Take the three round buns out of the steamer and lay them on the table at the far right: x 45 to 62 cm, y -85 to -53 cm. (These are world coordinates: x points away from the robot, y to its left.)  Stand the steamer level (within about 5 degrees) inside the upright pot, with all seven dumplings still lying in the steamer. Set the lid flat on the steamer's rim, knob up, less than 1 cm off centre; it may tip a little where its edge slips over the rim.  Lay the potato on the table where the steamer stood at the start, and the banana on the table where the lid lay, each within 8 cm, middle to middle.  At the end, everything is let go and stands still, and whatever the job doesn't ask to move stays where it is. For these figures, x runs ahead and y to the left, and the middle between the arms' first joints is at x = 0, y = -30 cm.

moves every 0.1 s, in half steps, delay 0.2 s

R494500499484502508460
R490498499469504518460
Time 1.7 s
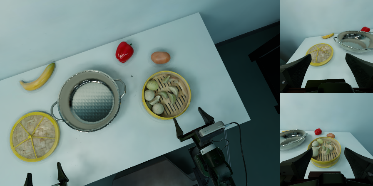C579 R545688268461527588591499541100 L410690216466534587594511532099

R483494499448510530470
R478490500435514536490
R472492504428520535500
R467496507425524535500
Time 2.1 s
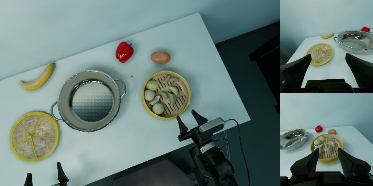C579 R543689267460543581592518536057 L410690216466534587594511532099

R464502511424532530500
R461506514425536525500
R462514518427544517500
R462518522427546512500
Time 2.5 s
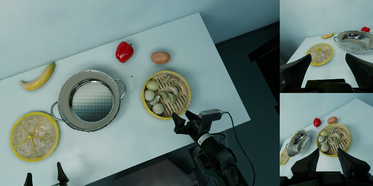C579 R537689268460567562589545508057 L410690216466534587594511532099

R459526522430550506500
R457532521432550502500
R452540517435556495500
R453546516439558490500
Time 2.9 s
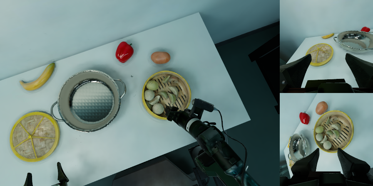C579 R530693272470587540583544465057 L410690216466534587594511532099

R460544512449552488500
R469540511460544486500
R482524505476526489500
R491512501488512493500
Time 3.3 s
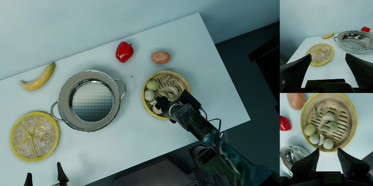C579 R523701274485597517569523431057 L410690216466534587594511532099

R499502498495504496500
hold
hold
hold
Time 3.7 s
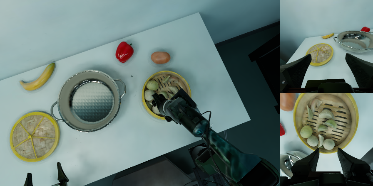C579 R522702274487598513565518427057 L410690216466534587594511532099

hold
hold
hold
hold
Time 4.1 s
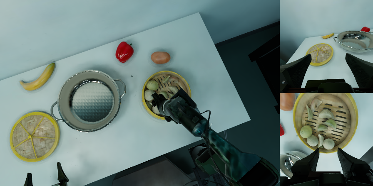C579 R521702274488598512565517426057 L410690216466534587594511532099

R501506494505474497500
R500514488507448493500
R497536488509438492500
R496556491507444493500
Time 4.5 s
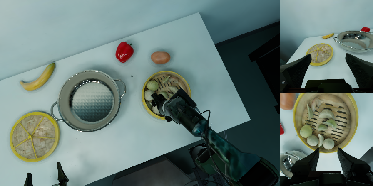C579 R521702274488599512572517433057 L410690216466534587594511532099

R496562498505464497500
R495560503503482498500
R496548505503492501500
R496540505
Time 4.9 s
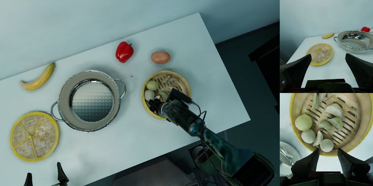C579 R521712273489599512586516452057 L410690216466534587594511532099

R498524501
R500514500
R502508499500498500460
R502506496500498500460
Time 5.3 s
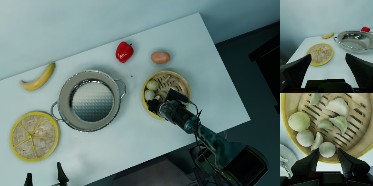C579 R520715274488599512587516453057 L410690216466534587594511532099

R502506496500498500460
R502506496500498500460
R502504496500498500460
R502504496
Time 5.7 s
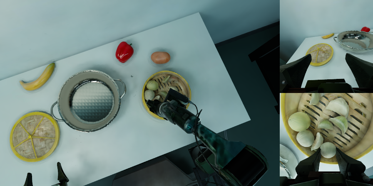C579 R520715274488599512587516453045 L410690216466534587594511532099

R502504496
R502504496
R503504498
R503504498
R502504496
R502504496
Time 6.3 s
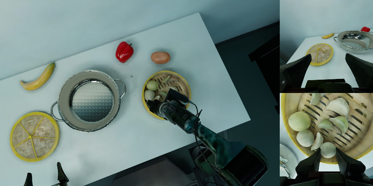C579 R520715274488599512587516453045 L410690216466534587594511532099

R502504496
R502504496
R511478517502504499490
R517452537503508501490
R531434580506518501490
R542422619511526502490
R551428644512532504490
R555442650511534502490
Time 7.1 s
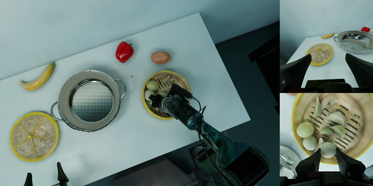C579 R524708284489598516583518447045 L410690216466534587594511532099

R559454652511534502490
R559458652511534502490
R561466656510534505490
R561470656510534505490
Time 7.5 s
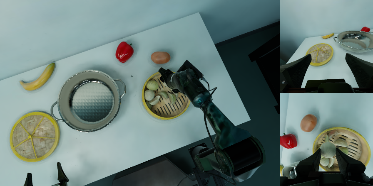C579 R532701309491597524571523433045 L410690216466534587594511532099

R561486656508534505490
R559500652503534505490
R556534640496534505490
R552564626489532505490
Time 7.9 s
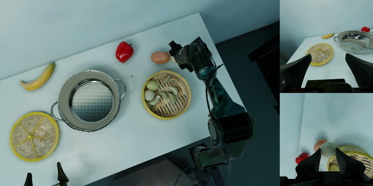C579 R541700335494595529558527424045 L410690216466534587594511532099

R537590586481524503490
R525604553477518501490
R511580524481512500490
R504554509489508502490
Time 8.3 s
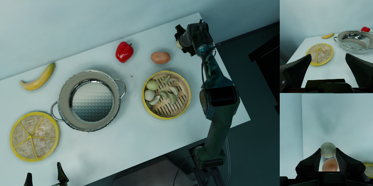C579 R548716352497598521548520415045 L410690216466534587594511532099

R503518505497506502490
R503502505
R503502505501504502521
R503502505501504502521
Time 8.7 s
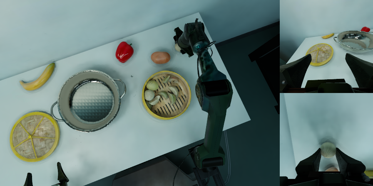C579 R548722352498599516547515413045 L410690216466534587594511532099

R503502505501504502518
R503498505
R503492505
R502490506
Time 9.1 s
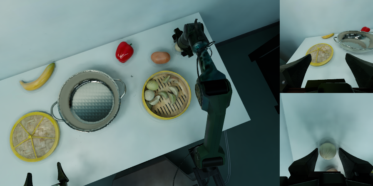C579 R548723352498599515547514413064 L410690216466534587594511532099

R501492504
R499492503
R499494503
R498494501
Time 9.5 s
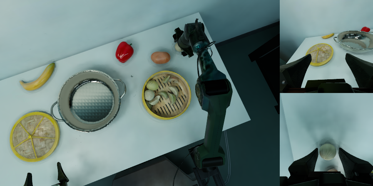C579 R549723352498599516546515412064 L410690216466534587594511532099

R498494501
R498496501
R498496501
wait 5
R499470496503500501500
R500440493506500501500
R485410467511480498500
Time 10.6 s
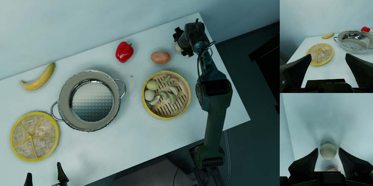C579 R548720353497598518545517413064 L410690216466534587594511532099

R472398435513460494500
R453420406508436487491
R437442396505420482491
R429470391501410480495
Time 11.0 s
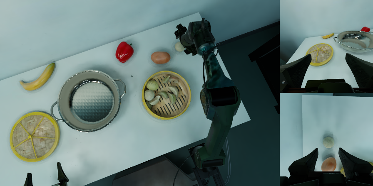C579 R546704346496597525558523422061 L410690216466534587594511532099

R429486388497408478500
R433496391497408478500
R433500391496408479500
R434504392497406481500
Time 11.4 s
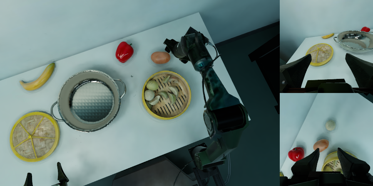C579 R534698329492597523589517458057 L410690216466534587594511532099

R436506391497406481500
R436514391498408482500
R436518391498408482500
R449532411498424487500
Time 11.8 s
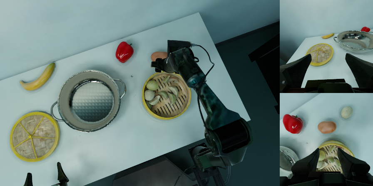C579 R524696312490598518599508507057 L410690216466534587594511532099

R461542430498438489500
R478536459498464494500
R491524479498482497500
R498514489499492498500
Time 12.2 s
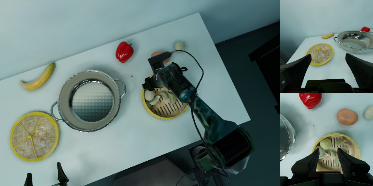C579 R516700300490598514591503542057 L410690216466534587594511532099

R502510492499494498500
R502510492
R502510492
R502510492
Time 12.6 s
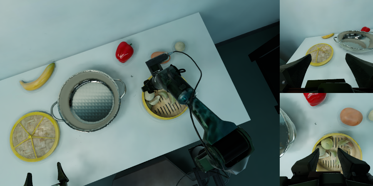C579 R516701300489598514590503544057 L410690216466534587594511532099

R501506494
R501504497
hold
hold
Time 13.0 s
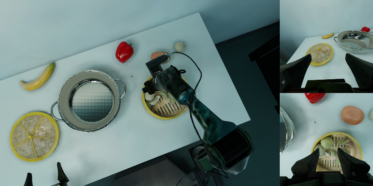C579 R516702299490599514589503545057 L410690216466534587594511532099

R500530500497518502500
R501558502495536503500
R498572504495534503500
R497574507496524501500
R495558508497512499500
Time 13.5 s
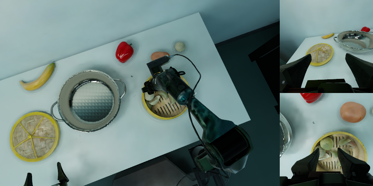C579 R516710299490599513594505532057 L410690216466534587594511532099

R495544508500506500500
R501528504
R504520499
R505516497496502498460
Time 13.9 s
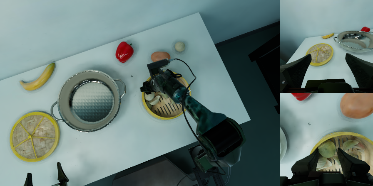C579 R515714300489598515595506530057 L410690216466534587594511532099

R505516497496502498460
R507516496495502496460
R507514496495502496460
R506514494495502496460
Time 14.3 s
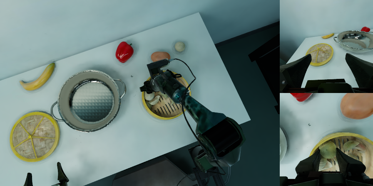C579 R515715301489598515595506530045 L410690216466534587594511532099

R506512494
R504512495
R507512496
R507512496
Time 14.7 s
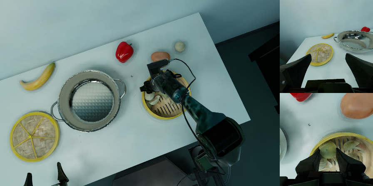C579 R515715301489598515595506530045 L410690216466534587594511532099

R507512496
R507512496
R506512494
R506512494
R510474501499502498490
R513436506503504501490
R535404532507510503490
R555378562512518504490
R578394597513526506490
R595420612513530506490
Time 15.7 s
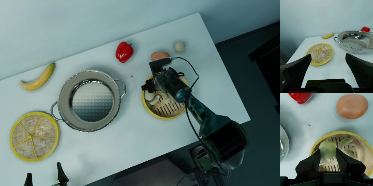C579 R519705303490598516597506525045 L410690216466534587594511532099

R605458620511532502490
R608486621508534502490
R606506622506534501490
R606514622506534501490
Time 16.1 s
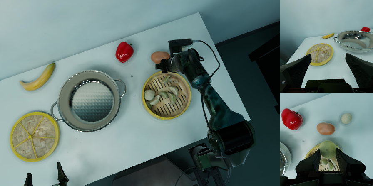C579 R535698323491597524600507507045 L410690216466534587594511532099

R605520620506532501490
R607526619504532502490
R602538615502532503490
R599548612502532503490
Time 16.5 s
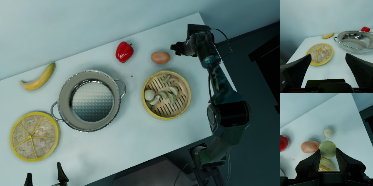C579 R554705345496596526599507486045 L410690216466534587594511532099

R577562586497528502490
R558572563492522503490
R532556534494512502490
R515538516497506499490
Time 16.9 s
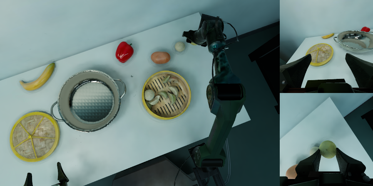C579 R565717357499597524596508473045 L410690216466534587594511532099

R508508509
R505502508
R505502508503502501521
R505502508503502501521
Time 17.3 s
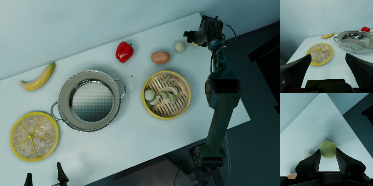C579 R566721358499598522595507471045 L410690216466534587594511532099

R505502508503502501517
R505494508
R505486508
R505486508
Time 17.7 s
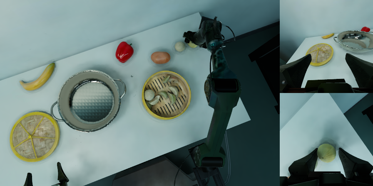C579 R566724358499598521595507471064 L410690216466534587594511532099

R503488505
R502492503
R501494502
R501494502
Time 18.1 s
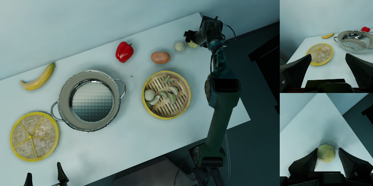C579 R567723359499598522595508471064 L410690216466534587594511532099

R500494500
R500496500
R498496501
hold
hold
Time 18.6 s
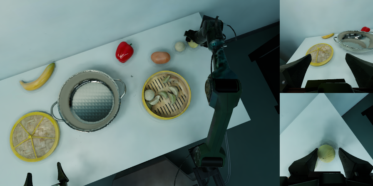C579 R567722359499597523595508470064 L410690216466534587594511532099

hold
R498470494502500499500
R498438489506500498500
R483400466511506502500
R469382441513510506500
R446396414509520511500
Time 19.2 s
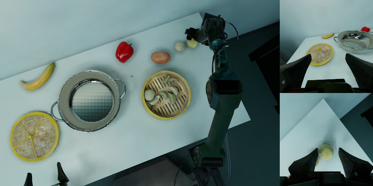C579 R567713358499596527595509470064 L410690216466534587594511532099

R426414398506524513500
R409448383497530517500
R402470375492534517500
R402492373488538518500
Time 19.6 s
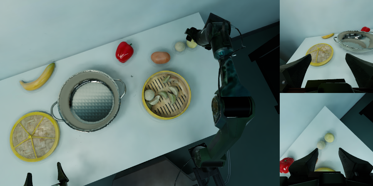C579 R557695344497595532589518458064 L410690216466534587594511532099

R403504370485538517500
R403514370482540516500
R403520370479540516500
R403526370478540514500
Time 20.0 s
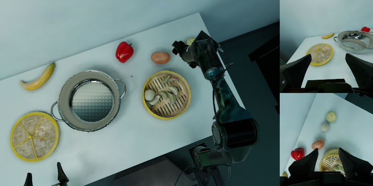C579 R538692320493596526573523436064 L410690216466534587594511532099

R406528368478540514500
R408536367477540513500
R411540367476540511500
R427548392479534509500
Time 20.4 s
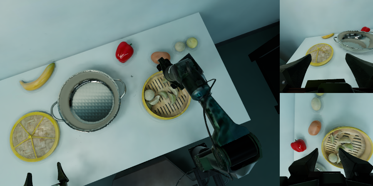C579 R521695300490598519555521419064 L410690216466534587594511532099

R444552417484526505500
R470540450491514504500
R488526474494506499500
R498516487
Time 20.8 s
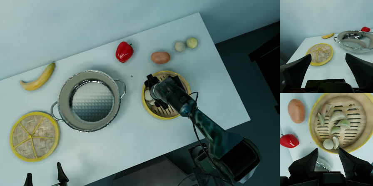C579 R512700288488598514543518411064 L410690216466534587594511532099

R502512489
R503512491
R503512491
R505512492
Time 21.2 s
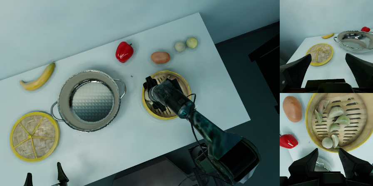C579 R512701288488598514541518411064 L410690216466534587594511532099

R506510494
R504508495
R503506498
hold
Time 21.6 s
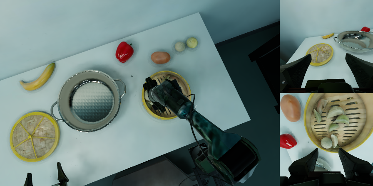C579 R512702287488598513542517411064 L410690216466534587594511532099

hold
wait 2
R497528502
R493554504
R492566505
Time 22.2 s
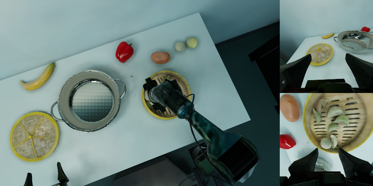C579 R512704287490599512542515411064 L410690216466534587594511532099

R488564508
R489546509
R491536508
R499526498
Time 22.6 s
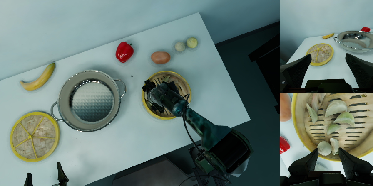C579 R511713288488598514542517411064 L410690216466534587594511532099

R499514498
R500512500501502502460
R498510501501502502460
R498510501501500502460
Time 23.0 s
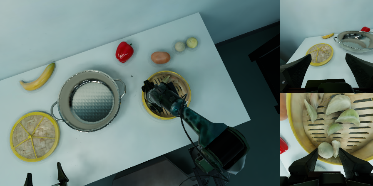C579 R511714288489599513542516411059 L410690216466534587594511532099

R498510501501500502460
R498510501501500502460
R498510501
R498512501
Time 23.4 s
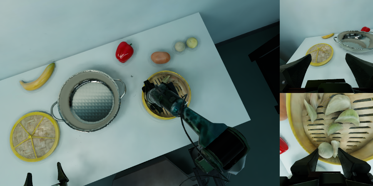C579 R511714288489599513542516411059 L410690216466534587594511532099

R498510501
R498510501
R498512501
R498512501
R498510501
R498510501
R501476509501502502490
R505442518501504502490
R515414555504510502490
R529408581504516499460
R537418619511522502460
R542436640515524505460
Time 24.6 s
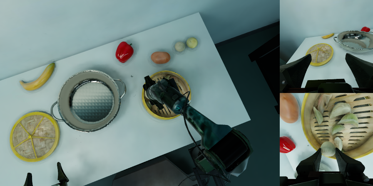C579 R513703297489598516536519409043 L410690216466534587594511532099

R546462651515526505460
R549478655515526505490
R548490657513526506490
R548496657514526507490
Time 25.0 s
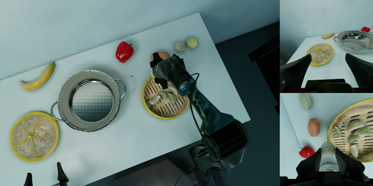C579 R519698322490596525521527406043 L410690216466534587594511532099

R547508656514526507490
R548516653513524508490
R544538643507524507490
R540558634502524506490
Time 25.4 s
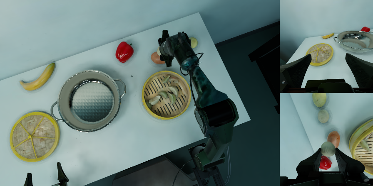C579 R526702344491594532509533406043 L410690216466534587594511532099

R527576597493520504490
R517588563489514502490
R508568531491508504490
R502544513496504505490
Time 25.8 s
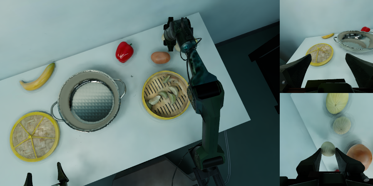C579 R532716362494595530499530405043 L410690216466534587594511532099

R501518509
R500516507
R500516507501502502523
R500516507501502502523
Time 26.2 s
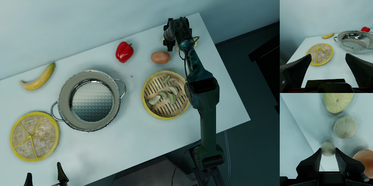C579 R532719362494596528498528404043 L410690216466534587594511532099

R500516507502502503519
R501504504
R502492506
R501490504
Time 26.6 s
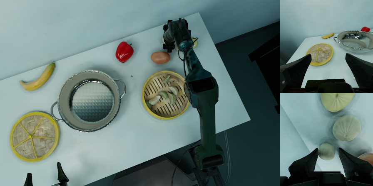C579 R532723363494596528498528404064 L410690216466534587594511532099

R502490503
R501492502
R500492500
R498492501
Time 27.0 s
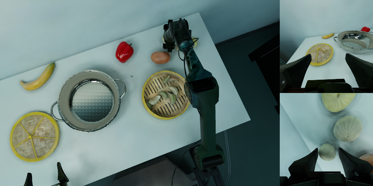C579 R532723363494596528497528404064 L410690216466534587594511532099

R498494501
R499494503
R498496501
R498496501
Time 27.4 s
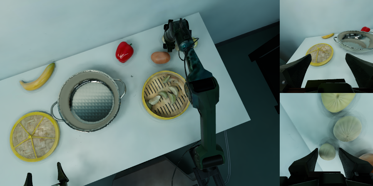C579 R532722363493596528497528404064 L410690216466534587594512532099

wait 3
R501470494
R503440491503498501500
R510412465508476495500
R519398437514456488500
R526420419513434480466
R529444416515422476466
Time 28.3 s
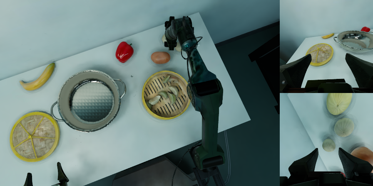C579 R534707357492594532510533406058 L410690216466534587594512532099

R528468419513416472479
R528482419512414471500
R527490420514414470500
R527492420514414470500
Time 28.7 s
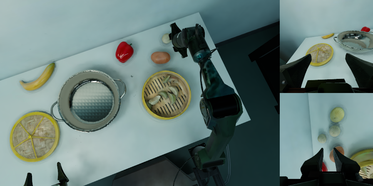C579 R538700344489593534549535420031 L410690216466534587594512532099

R527496420514414470500
R528498422512414468500
R526502423512414468500
R526504423514414470500
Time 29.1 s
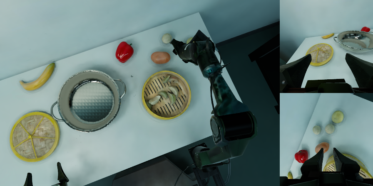C579 R542698331486593535584530455031 L410690216466534587594512532099

R525506421512414471500
R527508420514414470500
R525512421514414470500
R525516421515414471500
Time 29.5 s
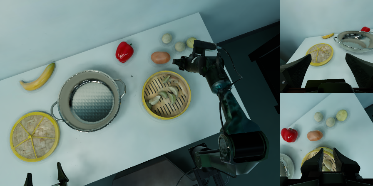C579 R547697318483593534598517501031 L410690216466534587594512532099

R521528436514428477500
R518538450511442481500
R510530472507466488500
R506518487503484493500
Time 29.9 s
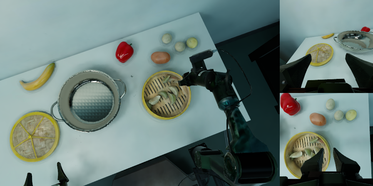C579 R551700306481592533591504542031 L410690216466534587594512532099

R503506498
R502504499
R502506499
R502506499
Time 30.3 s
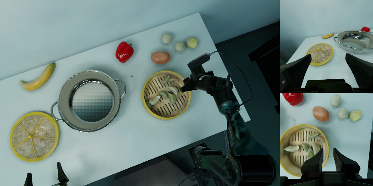C579 R551701305481592533588501548031 L410690216466534587594512532099

R502506499
R502506499
hold
hold
hold
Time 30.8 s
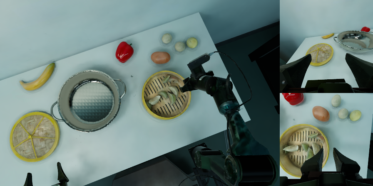C579 R551702305481592533588501548031 L410690216466534587594512532099

hold
R500530500
R502558499
R502570499
R501568502
R501550504
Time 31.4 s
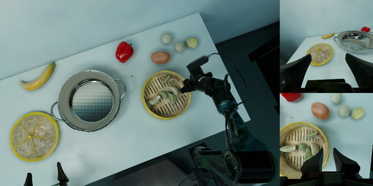C579 R552710304481593532587501548031 L410690216466534587594512532099

R501538504
R499520503
R498510501
R500504500500500500469
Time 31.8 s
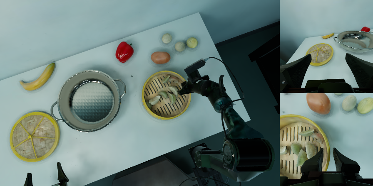C579 R552716305481592533588501548031 L410690216466534587594512532099

R499502498500500500469
R499502498500500500484
R498502497500500500493
R498502497500500500493
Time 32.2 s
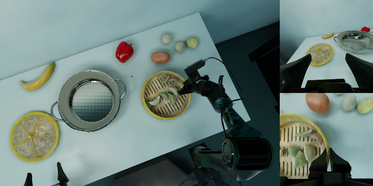C579 R552716305481592534587500548008 L410690216466534587594512532099

R499502498500500500493
hold
hold
hold
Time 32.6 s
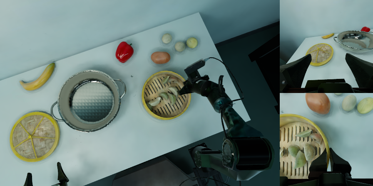C579 R552716305481592534587500548008 L410690216466534587594512532099

hold
R496468498
R492436498
R480400499498498501493
R466372506
R443366508504498502493
R427370509504498502493
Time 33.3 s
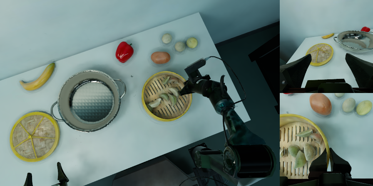C579 R549704303481593531586501551008 L410690216466534587594512532099

R408392505504496502493
R392408504504496502493
R381428504504494502493
R375442506504494502493
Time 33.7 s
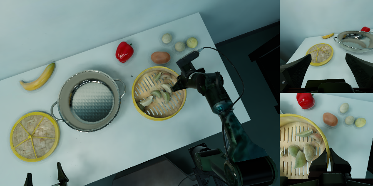C579 R536692304480593530584500554008 L410690216466534587594512532099

R372462505505496504493
R370472506505496504493
R368480507505496504493
R368482510506494506493
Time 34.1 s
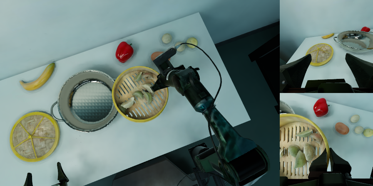C579 R516688303479594528580500559008 L410690216466534587594512532099

R367484508506494506493
R367484508506494506493
R365484509507494507493
R365484509507494507493
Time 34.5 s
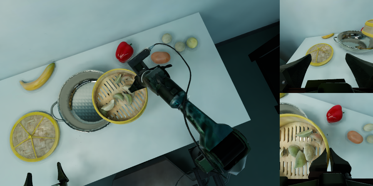C579 R495691303479594526577500564008 L410690216466534587594512532099

R367484508507494507493
R368486507507494507493
R395488507507496507493
R416490507507498507493
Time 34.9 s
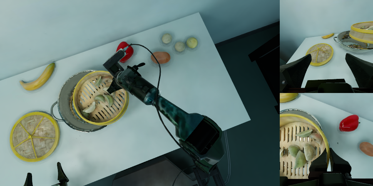C579 R471696303477594524572499569008 L410690216466534587594512532099

R451480508505502508493
R473470510507504510493
R486460512508504509493
R489456512508504509493
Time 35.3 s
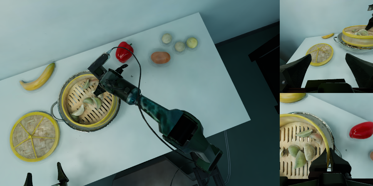C579 R464700302478595523571499571008 L410690216466534587594512532099

R489456512508504509493
R489456512507504510493
R489462509507502510493
R493472504504502507493
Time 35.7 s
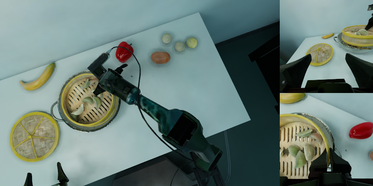C579 R464699303477594525571499570008 L410690216466534587594512532099

R497482502
R497490502
hold
hold
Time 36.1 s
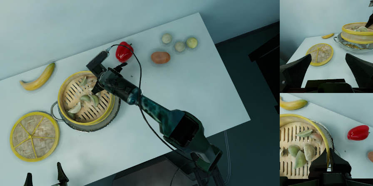C579 R463695304474593527572500569008 L410690216466534587594512532099

hold
hold
R497528499
R493552500
R491576501
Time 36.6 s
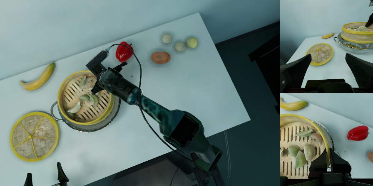C579 R463695304474592528572500569008 L410690216466534587594512532099

R493592500
R496586498
R498570497
R499550498
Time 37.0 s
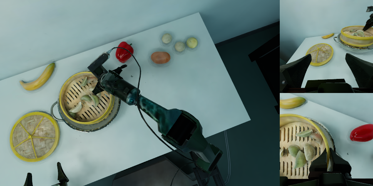C579 R462707304474593528573500569008 L410690216466534587594512532099

R499540498
R501530497
R501524497
R502520496499500498514
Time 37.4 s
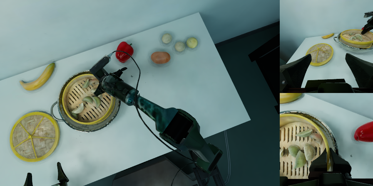C579 R462710304474592528573500569008 L410690216466534587594512532099

R502518496499500498512
R502518496499498498509
R507524493498496494500
R510524493497498492500
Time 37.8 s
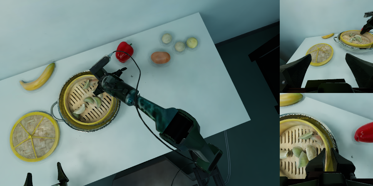C579 R461709305471591529573501568018 L410690216466534587594512532099

R510522493496498493500
R508520495497498495500
R509516496498498494500
R505512497
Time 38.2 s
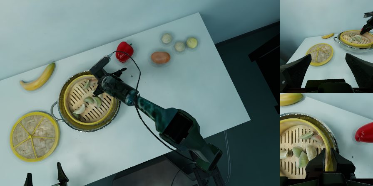C579 R461711304472592529573501568018 L410690216466534587594512532099

R502504499
hold
hold
hold
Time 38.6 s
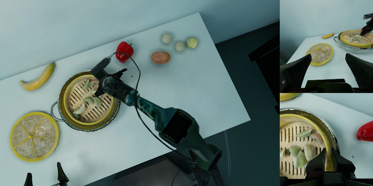C579 R462712304474592528573500569018 L410690216466534587594512532099

hold
hold
R498468501
R499438503
R509394506504496502500
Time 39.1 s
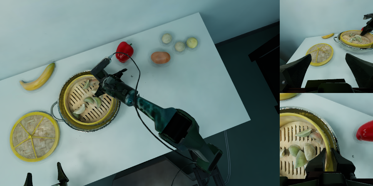C579 R462711304475593527573499569018 L410690216466534587594512532099

R517362511506494506500
R547378524509484499540
R580410541509476492540
R617462558510466482540
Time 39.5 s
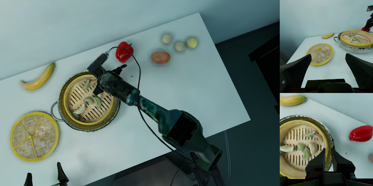C579 R464695305474592529569497573032 L410690216466534587594512532099

R638496568508458476534
R648518568506454472522
R649524570506452472508
R646522567506450472500
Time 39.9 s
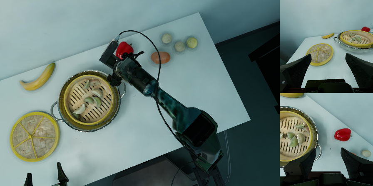C579 R485692316479594528550485585085 L410690216466534587594512532099

R645518568506448472500
R642522567504450473500
R640530564500450474500
R607548547493462478500
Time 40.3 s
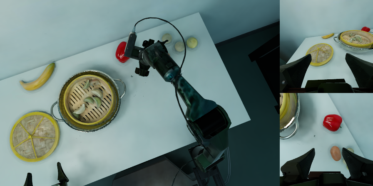C579 R509695328487596526521477595085 L410690216466534587594512532099

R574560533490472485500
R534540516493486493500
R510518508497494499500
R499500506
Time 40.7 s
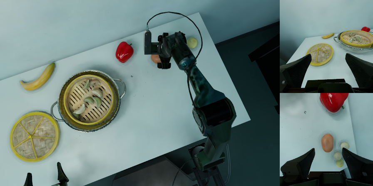C579 R525704334494598520500480598085 L410690216466534587594512532099

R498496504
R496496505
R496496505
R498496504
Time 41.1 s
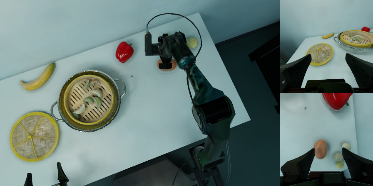C579 R525704334494598519499481598085 L410690216466534587594512532099

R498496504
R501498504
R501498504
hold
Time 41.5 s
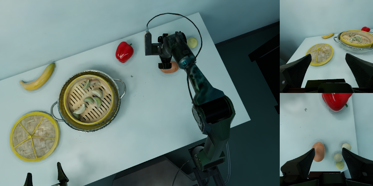C579 R524704334493598519500481598085 L410690216466534587594512532099

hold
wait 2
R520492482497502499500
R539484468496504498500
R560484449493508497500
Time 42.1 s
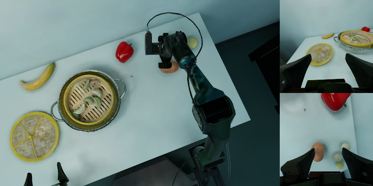C579 R525704334492598520500480598085 L410690216466534587594512532099

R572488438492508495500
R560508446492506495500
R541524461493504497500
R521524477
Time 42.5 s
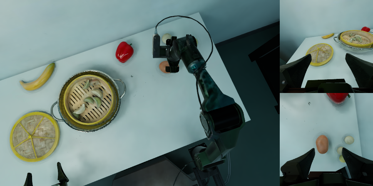C579 R535701326494598517505483598085 L410690216466534587594512532099

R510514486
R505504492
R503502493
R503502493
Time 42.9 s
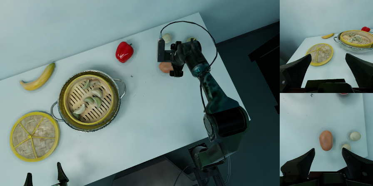C579 R537704325495599516505484599085 L410690216466534587594512532099

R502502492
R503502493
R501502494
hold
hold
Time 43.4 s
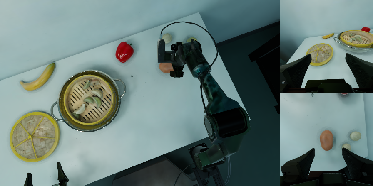C579 R537704324495599516505485599085 L410690216466534587594512532099

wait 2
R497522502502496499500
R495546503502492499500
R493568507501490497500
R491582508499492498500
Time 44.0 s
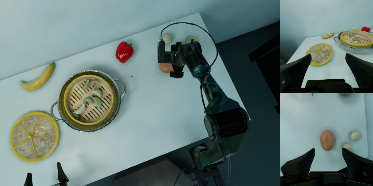C579 R537707324495598517503483599085 L410690216466534587594512532099

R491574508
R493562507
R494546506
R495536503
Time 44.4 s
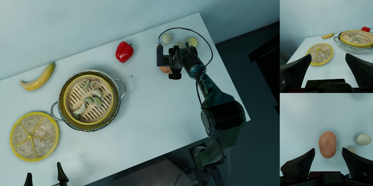C579 R537717326495598517501483599085 L410690216466534587594512532099

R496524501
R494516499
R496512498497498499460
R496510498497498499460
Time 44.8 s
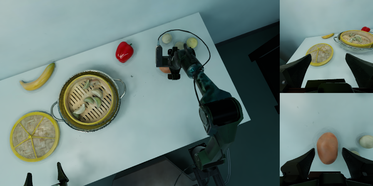C579 R537720326495598517501483599079 L410690216466534587594512532099

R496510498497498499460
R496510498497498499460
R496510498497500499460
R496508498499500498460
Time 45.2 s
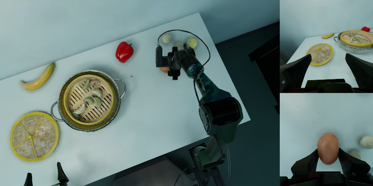C579 R537720326495598517501483599057 L410690216466534587594512532099

R496508498499500498460
R498508497
R498508497
R498508497
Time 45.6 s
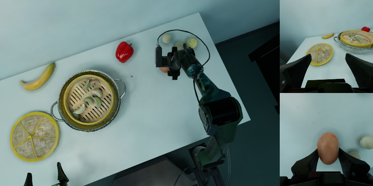C579 R536720326495598517500483599057 L410690216466534587594512532099

R498506497
R501506497
R501506497
R501506497
R501506497
R499484479497496499490
R495462460497494499490
R486454413497486499490
R482448378499480498490
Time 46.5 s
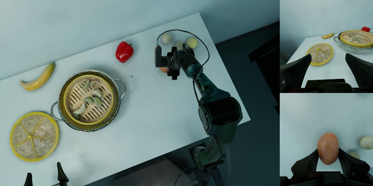C579 R535720325495598516500483599057 L410690216466534587594512532099

R476460358502474499490
R475476352503472501490
R478502383504476502490
R484520413507482503490
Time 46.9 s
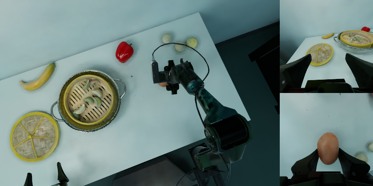C579 R531715299494599512485487598057 L410690216466534587594512532099

R490526456508490505490
R496522486508496505490
R498506504508500505490
R498498508507500503490
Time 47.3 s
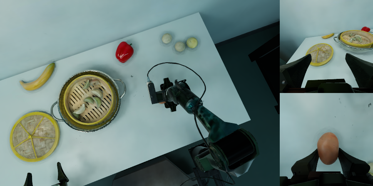C579 R530720290493599512479487597057 L410690216466534587594512532099

R502498503503502501530
R503498501501502502530
R503498501501500502525
R503496501503500501506
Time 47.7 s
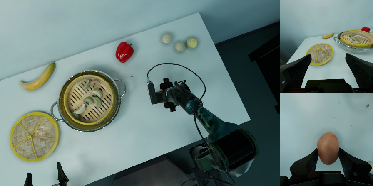C579 R529720291492599514479485597080 L410690216466534587594512532099

R501494502
R501494502
R501494502
R501494502
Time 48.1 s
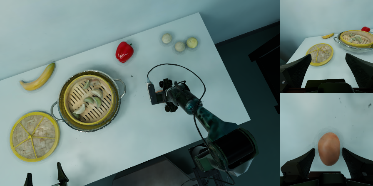C579 R529721291492599514479485597085 L410690216466534587594512532099

R501496502
hold
hold
hold
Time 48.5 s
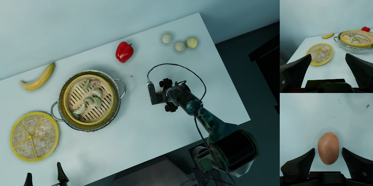C579 R529720291492599515479484596085 L410690216466534587594512532099

R502470496 L491486508483494492460
R506440491 L481472515466488481460
R502396475501508509500 L458462542447482470460
R498366463503514515500 L441464567434476462466
R478356445506528534500 L419498591430474455479
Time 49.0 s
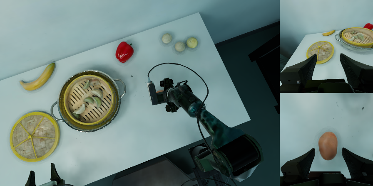C579 R530712289491598516479482596085 L408687218464551578593510536054

R463360429506540553500 L406528605431472452492
R449380419504546569500 L396570597434474455500
R442398411502548575500 L401594589440476456500
R439418411497546579500 L417598564453480464500
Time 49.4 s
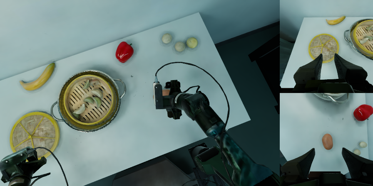C579 R526688280471592527503473596085 L393689234472585546589504546032

R436422417494546583500 L437588546463482469500
R438432423491542585500 L465554523480488480500
R440440427488538584500 L487526509491494489500
R451470444487528568500 L498508501497496495500
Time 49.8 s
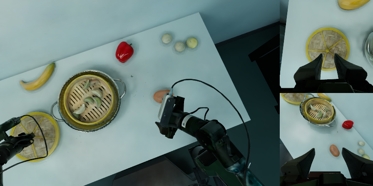C579 R515675264440570538539485591085 L381705243485597521585501553032

R465494461491520552500
R480502484497512528500
R490500495498506516500
R494492502500502507500
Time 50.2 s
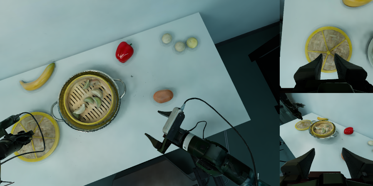C579 R510674257428555542551501586085 L380705243486597520584501554032

R494492502
R496494501
R497492502
R497494502
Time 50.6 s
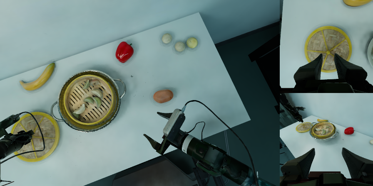C579 R510674257427554543552502586085 L381705243487597520584500555032

R498496501
R498496501
hold
hold
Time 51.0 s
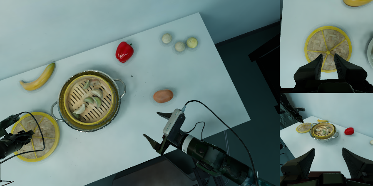C579 R510673257427553543552502586085 L381705243487597520584500555032

L499522503
L499546503
L498554504
L499554503
L501542502
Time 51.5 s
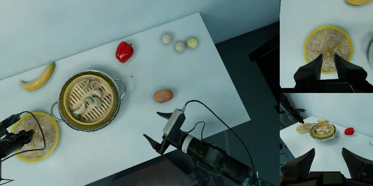C579 R510673257427553543552502586085 L380711243487597519583500556032

L501534502
L502522499
L502514499
L503508498501504502468
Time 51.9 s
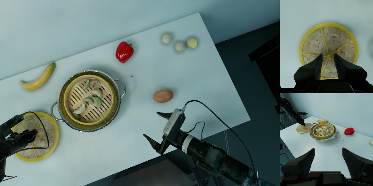C579 R510673257427553543552502586085 L380715244487597520582500557032

L503506498501504502468
L503506498500504500482
L505508497498504501488
L505506497498504501488
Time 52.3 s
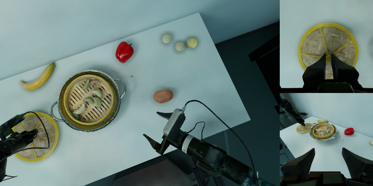C579 R510673257427553543552502586085 L380715244487597520583500556013

L502506496500502500488
L502506496
L502506496
L503506498
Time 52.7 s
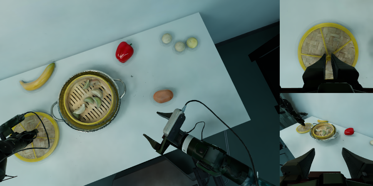C579 R510673257427553543552502586085 L380715244487597520583500556013

L502506496
L503506498
L503506498
L503506498
L502506496
L502480496
L505454497
L505410497
L500368500
L502344506502502503490
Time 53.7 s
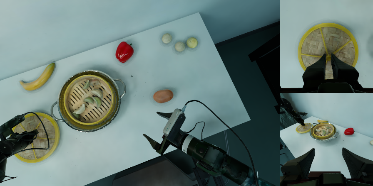C579 R510673257427553543552502586085 L381712243489598519584499555013

L506340506502504503490
L534368519499512503490
L557394529499520503490
L592438550498530501490
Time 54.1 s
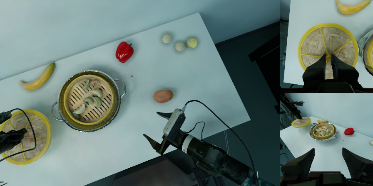C579 R510673257427553543552502586085 L382688245489597521585499553013

L613468563501536502490
L624486572501538502490
L624496576502540503490
L624500579504540502490
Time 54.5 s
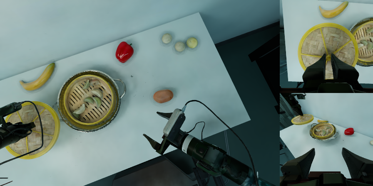C579 R510673257427553543552502586085 L399682255493597522593498535013

L624502579505540504490
L623500582508540505490
L622498585509540503490
L621498586512538504490
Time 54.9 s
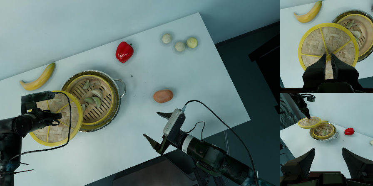C579 R510673257427553543552502586085 L420685267499598522599498512013

L620498584512540504490
L596506571512532504490
L575512556509526503490
L541504533507516503490
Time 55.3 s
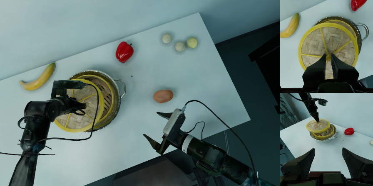C579 R510673257427553543552502586085 L439688280503597525600499492013

L519494521507508503490
L506484513508504502490
L502480511508502502490
L502480511508502502490
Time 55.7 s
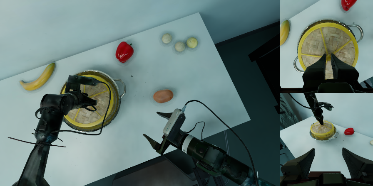C579 R510673257427553543552502586085 L444691282504597524599499486013

L501482509507502503490
L503484508506502501490
L503486505
L502490503
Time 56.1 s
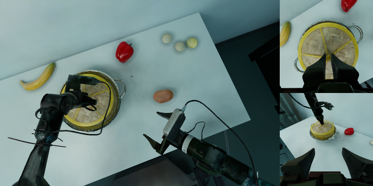C579 R510673257427553543552502586085 L444690283504597526599500485013

L501494502
L500496500
hold
hold
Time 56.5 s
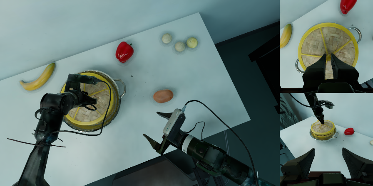C579 R510673257427553543552502586085 L444689284504596527599500485013

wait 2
L498518504
L495534508
L494540506
L496546501
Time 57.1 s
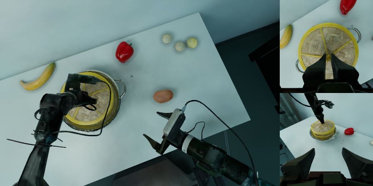C579 R510673257427553543552502586085 L444689285504596529599500485013

L496538498
L496528498
L496520498496498501520
L497516495496498501520
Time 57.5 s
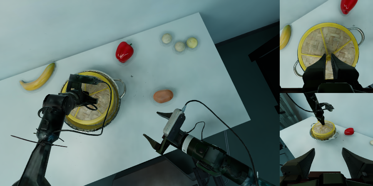C579 R510673257427553543552502586085 L444693285504596529599501484014

L497518495496498501515
L497518495
L497516495
L497514495
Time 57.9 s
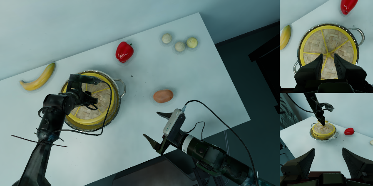C579 R510673257427553543552502586085 L444693286504595530599501484031

L497510495
L498506497
hold
hold
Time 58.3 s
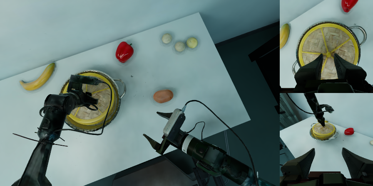C579 R510673257427553543552502586085 L444695285504596528599501484031

hold
L501504509
L502510518
L504508517
L503504512
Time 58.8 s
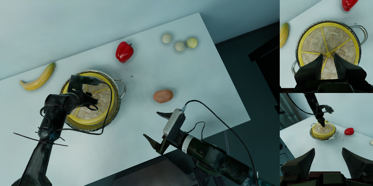C579 R510673257427553543552502586085 L444696286503596528599501484031

L502504506500500500468
L501504504500500500469
L501506502499500498482
L500508500499500498488
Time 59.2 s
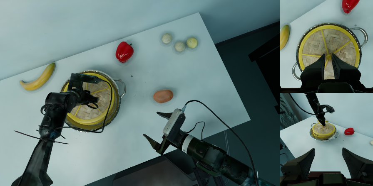C579 R510673257427553543552502586085 L444695287503596529599501484013

L501506502499500498488
L503506501499500498488
L503506501
L503506501
L503504501
L502504499
L503506501
L503504501
L500504500
L500504500
L502492499
L503480501
L501470494504500499490
L501462490510500501490
L500456481519500500490
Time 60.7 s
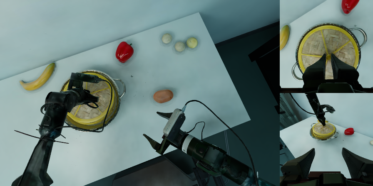C579 R510673257427553543552502586085 L444695287504596528599501484013

L498450475526500500490
L500454481522500500490
L501460490516500502490
L502464499510500501490
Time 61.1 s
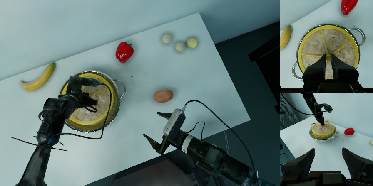C579 R510673257427553543552502586085 L444693284504594535599501485013

L503466501510500501490
L501466502510500501490
L501466502510500501490
L501472502508500502490
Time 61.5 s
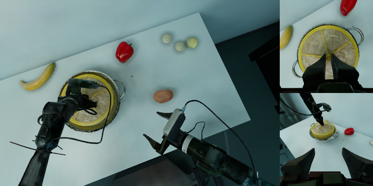C579 R510673257427553543552502586085 L444692283504593536599501485013

L501482502
L501492502
hold
hold
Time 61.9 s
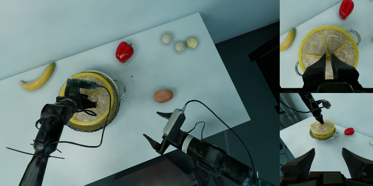C579 R510673257427553543552502586085 L444689284503592539599503485013

hold
L497506499503502498490
L493514497
L491520497503502498490
L493524497
L494518499
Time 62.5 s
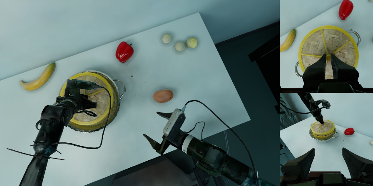C579 R510673257427553543552502586085 L444690283504591541599503484013

L494510499
L494506499
L494506499
L496506498
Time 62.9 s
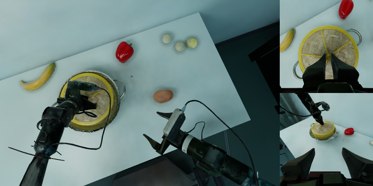C579 R510673257427553543552502586085 L444692283505591541599502484013

L494506499
L496506498
L497504499
hold
hold
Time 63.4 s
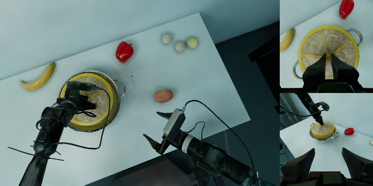C579 R510673257427553543552502586085 L443692283505591541599502484013

hold
L500508500
L500512500
L500516500
L499518498
L500516500
L500512500
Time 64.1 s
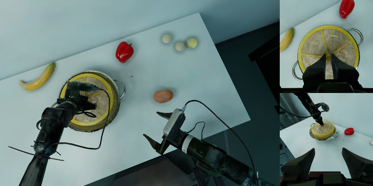C579 R510673257427553543552502586085 L443693283505591542599502484013

L500508500500498500520
L502506499500498500520
L502506499499500498515
L501506497
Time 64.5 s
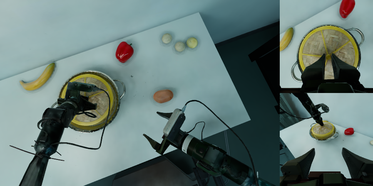C579 R510673257427553543552502586085 L443694284505590542599502484030

L499506496
L499506496
L498504497
hold
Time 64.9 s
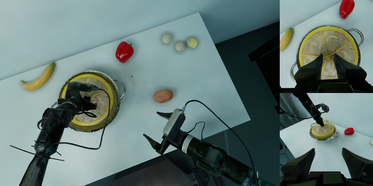C579 R510673257427553543552502586085 L443695283506591542599501485031

hold
hold
hold
L499472496
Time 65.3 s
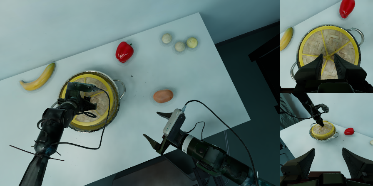C579 R510673257427553543552502586085 L443695283506591542599501484031

L500440493
L488406496499502503500
L474378500503504505500
L439408513505512508500
L411446525506518513500
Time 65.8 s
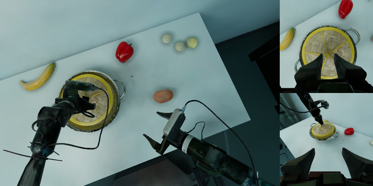C579 R510673257427553543552502586085 L442685283506592540599501484031

L384498538504526517534
L370532547502530518534
L365552553502532518521
L364554555503532519500
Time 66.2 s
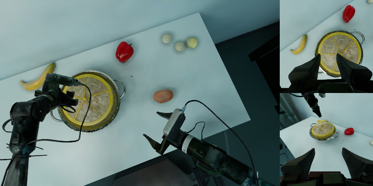C579 R510673257427553543552502586085 L422683288504592540595509471063

L365548560508534519500
L364546563508534519500
L366550562507532517500
L369556559504530517500
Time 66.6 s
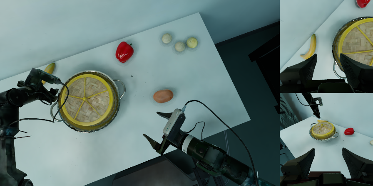C579 R510673257427553543552502586085 L402692296503592540588516456065

L405562541498524511500
L438564526494518506500
L474538512494510502500
L495512508
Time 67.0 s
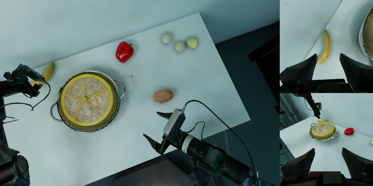C579 R510673257427553543552502586085 L382704303502592539580521444065

L504494507
L504486507
L504488507
L505492504
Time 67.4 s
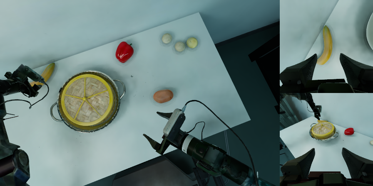C579 R510673257427553543552502586085 L381706304503593537579520442065

L503498501
hold
hold
L501530509497506502500
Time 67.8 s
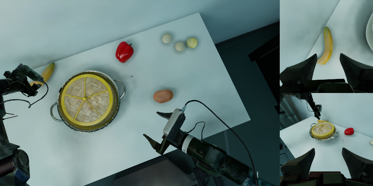C579 R510673257427553543552502586085 L381706304503593538579521442065

L499562517493514504500
L501580523492514503500
L501586523494510502500
L500566519497506502500
L499544517
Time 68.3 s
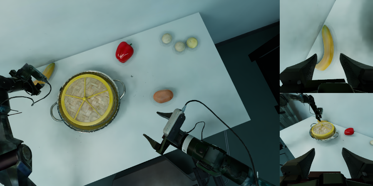C579 R510673257427553543552502586085 L382718307505594533575518437065

L497520514
L496504512
L494498509504500502460
L494498506502500503460
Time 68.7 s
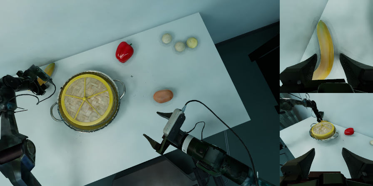C579 R510673257427553543552502586085 L383723308506594533575518436065

L496498505502500503460
L495500503502500503465
L497500502502500503466
L497500502501500502467
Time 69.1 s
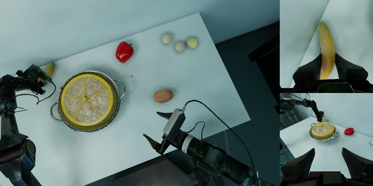C579 R510673257427553543552502586085 L382722309505594534575519436034

L499502498500500500467
hold
hold
hold
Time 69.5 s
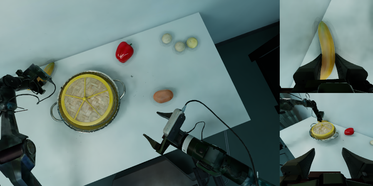C579 R510673257427553543552502586085 L382722309504594534575520437034

hold
L500482474500496500490
L500464450498494501490
L500458405500490500490
L494456375503486501490
L488468350503482501490
L486478344503478501490
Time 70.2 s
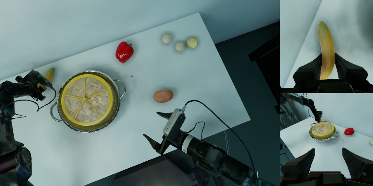C579 R510673257427553543552502586085 L384717292503595532577518439034

L489486345506478501490
L492492345506478501490
L492498345506480501490
L492504345504480499490
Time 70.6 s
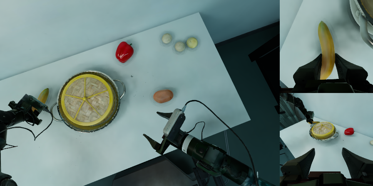C579 R510673257427553543552502586085 L384715268500595532583518447034

L493518368503482501490
L495530391503484501490
L493536438504490502490
L494534473504494502490
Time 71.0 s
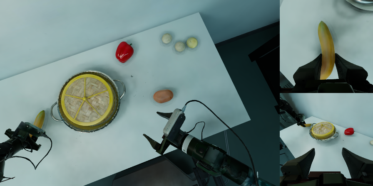C579 R510673257427553543552502586085 L384717244497595532587518455034

L491520497
L494510502
L496506501501496497533
L498506497499496496533
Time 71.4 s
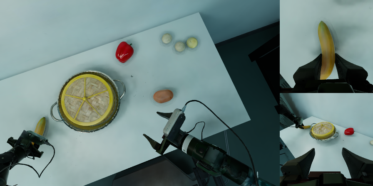C579 R510673257427553543552502586085 L383721241495594535587521456036

L498506497499496496527
L499506498498496497508
L500504500
L500502500
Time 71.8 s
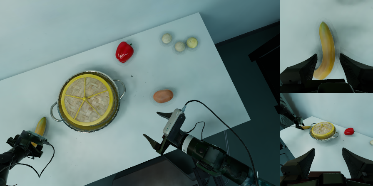C579 R510673257427553543552502586085 L383721240495594534588520457065

hold
hold
hold
hold
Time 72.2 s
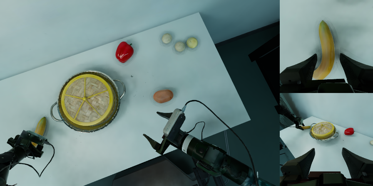C579 R510673257427553543552502586085 L383722240495594534588520458065

hold
hold
L502476492
L505454482
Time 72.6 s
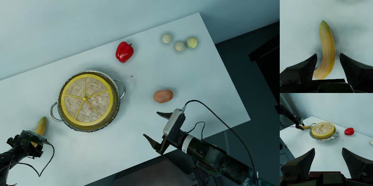C579 R510673257427553543552502586085 L382722240495594534588520458065

L516424459
L527404439
L543404419
L559416404
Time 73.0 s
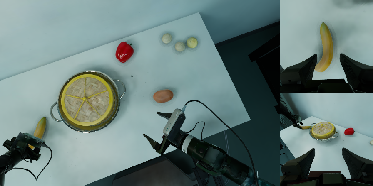C579 R510673257427553543552502586085 L384709235494593535588522458065

L561438407
L557454419
L538478449
L522492471
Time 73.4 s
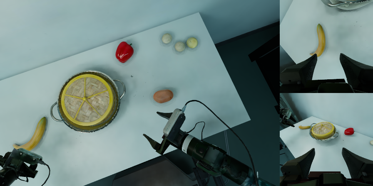C579 R510673257427553543552502586085 L392697222494594535588521458065

L511502488
L507504493
L506504494
L506504494
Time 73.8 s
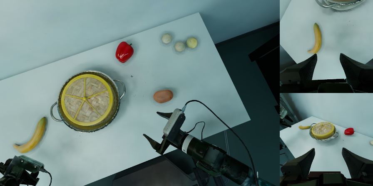C579 R510673257427553543552502586085 L393696220495594534588521458065

L504502495
hold
hold
hold
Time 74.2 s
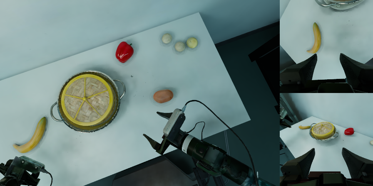C579 R510673257427553543552502586085 L394697219495594534588520458065

hold
hold
hold
hold
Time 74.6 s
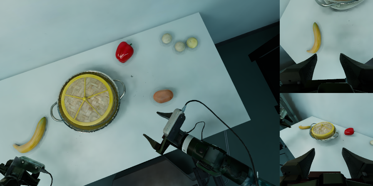C579 R510673257427553543552502586085 L394697219495594534588520458065

hold
hold
hold
hold
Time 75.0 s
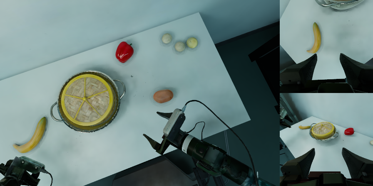C579 R510673257427553543552502586085 L394697219495594534588520458065

hold
hold
hold
hold
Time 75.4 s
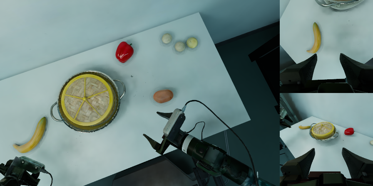C579 R510673257427553543552502586085 L394697219495594534588520458065

done
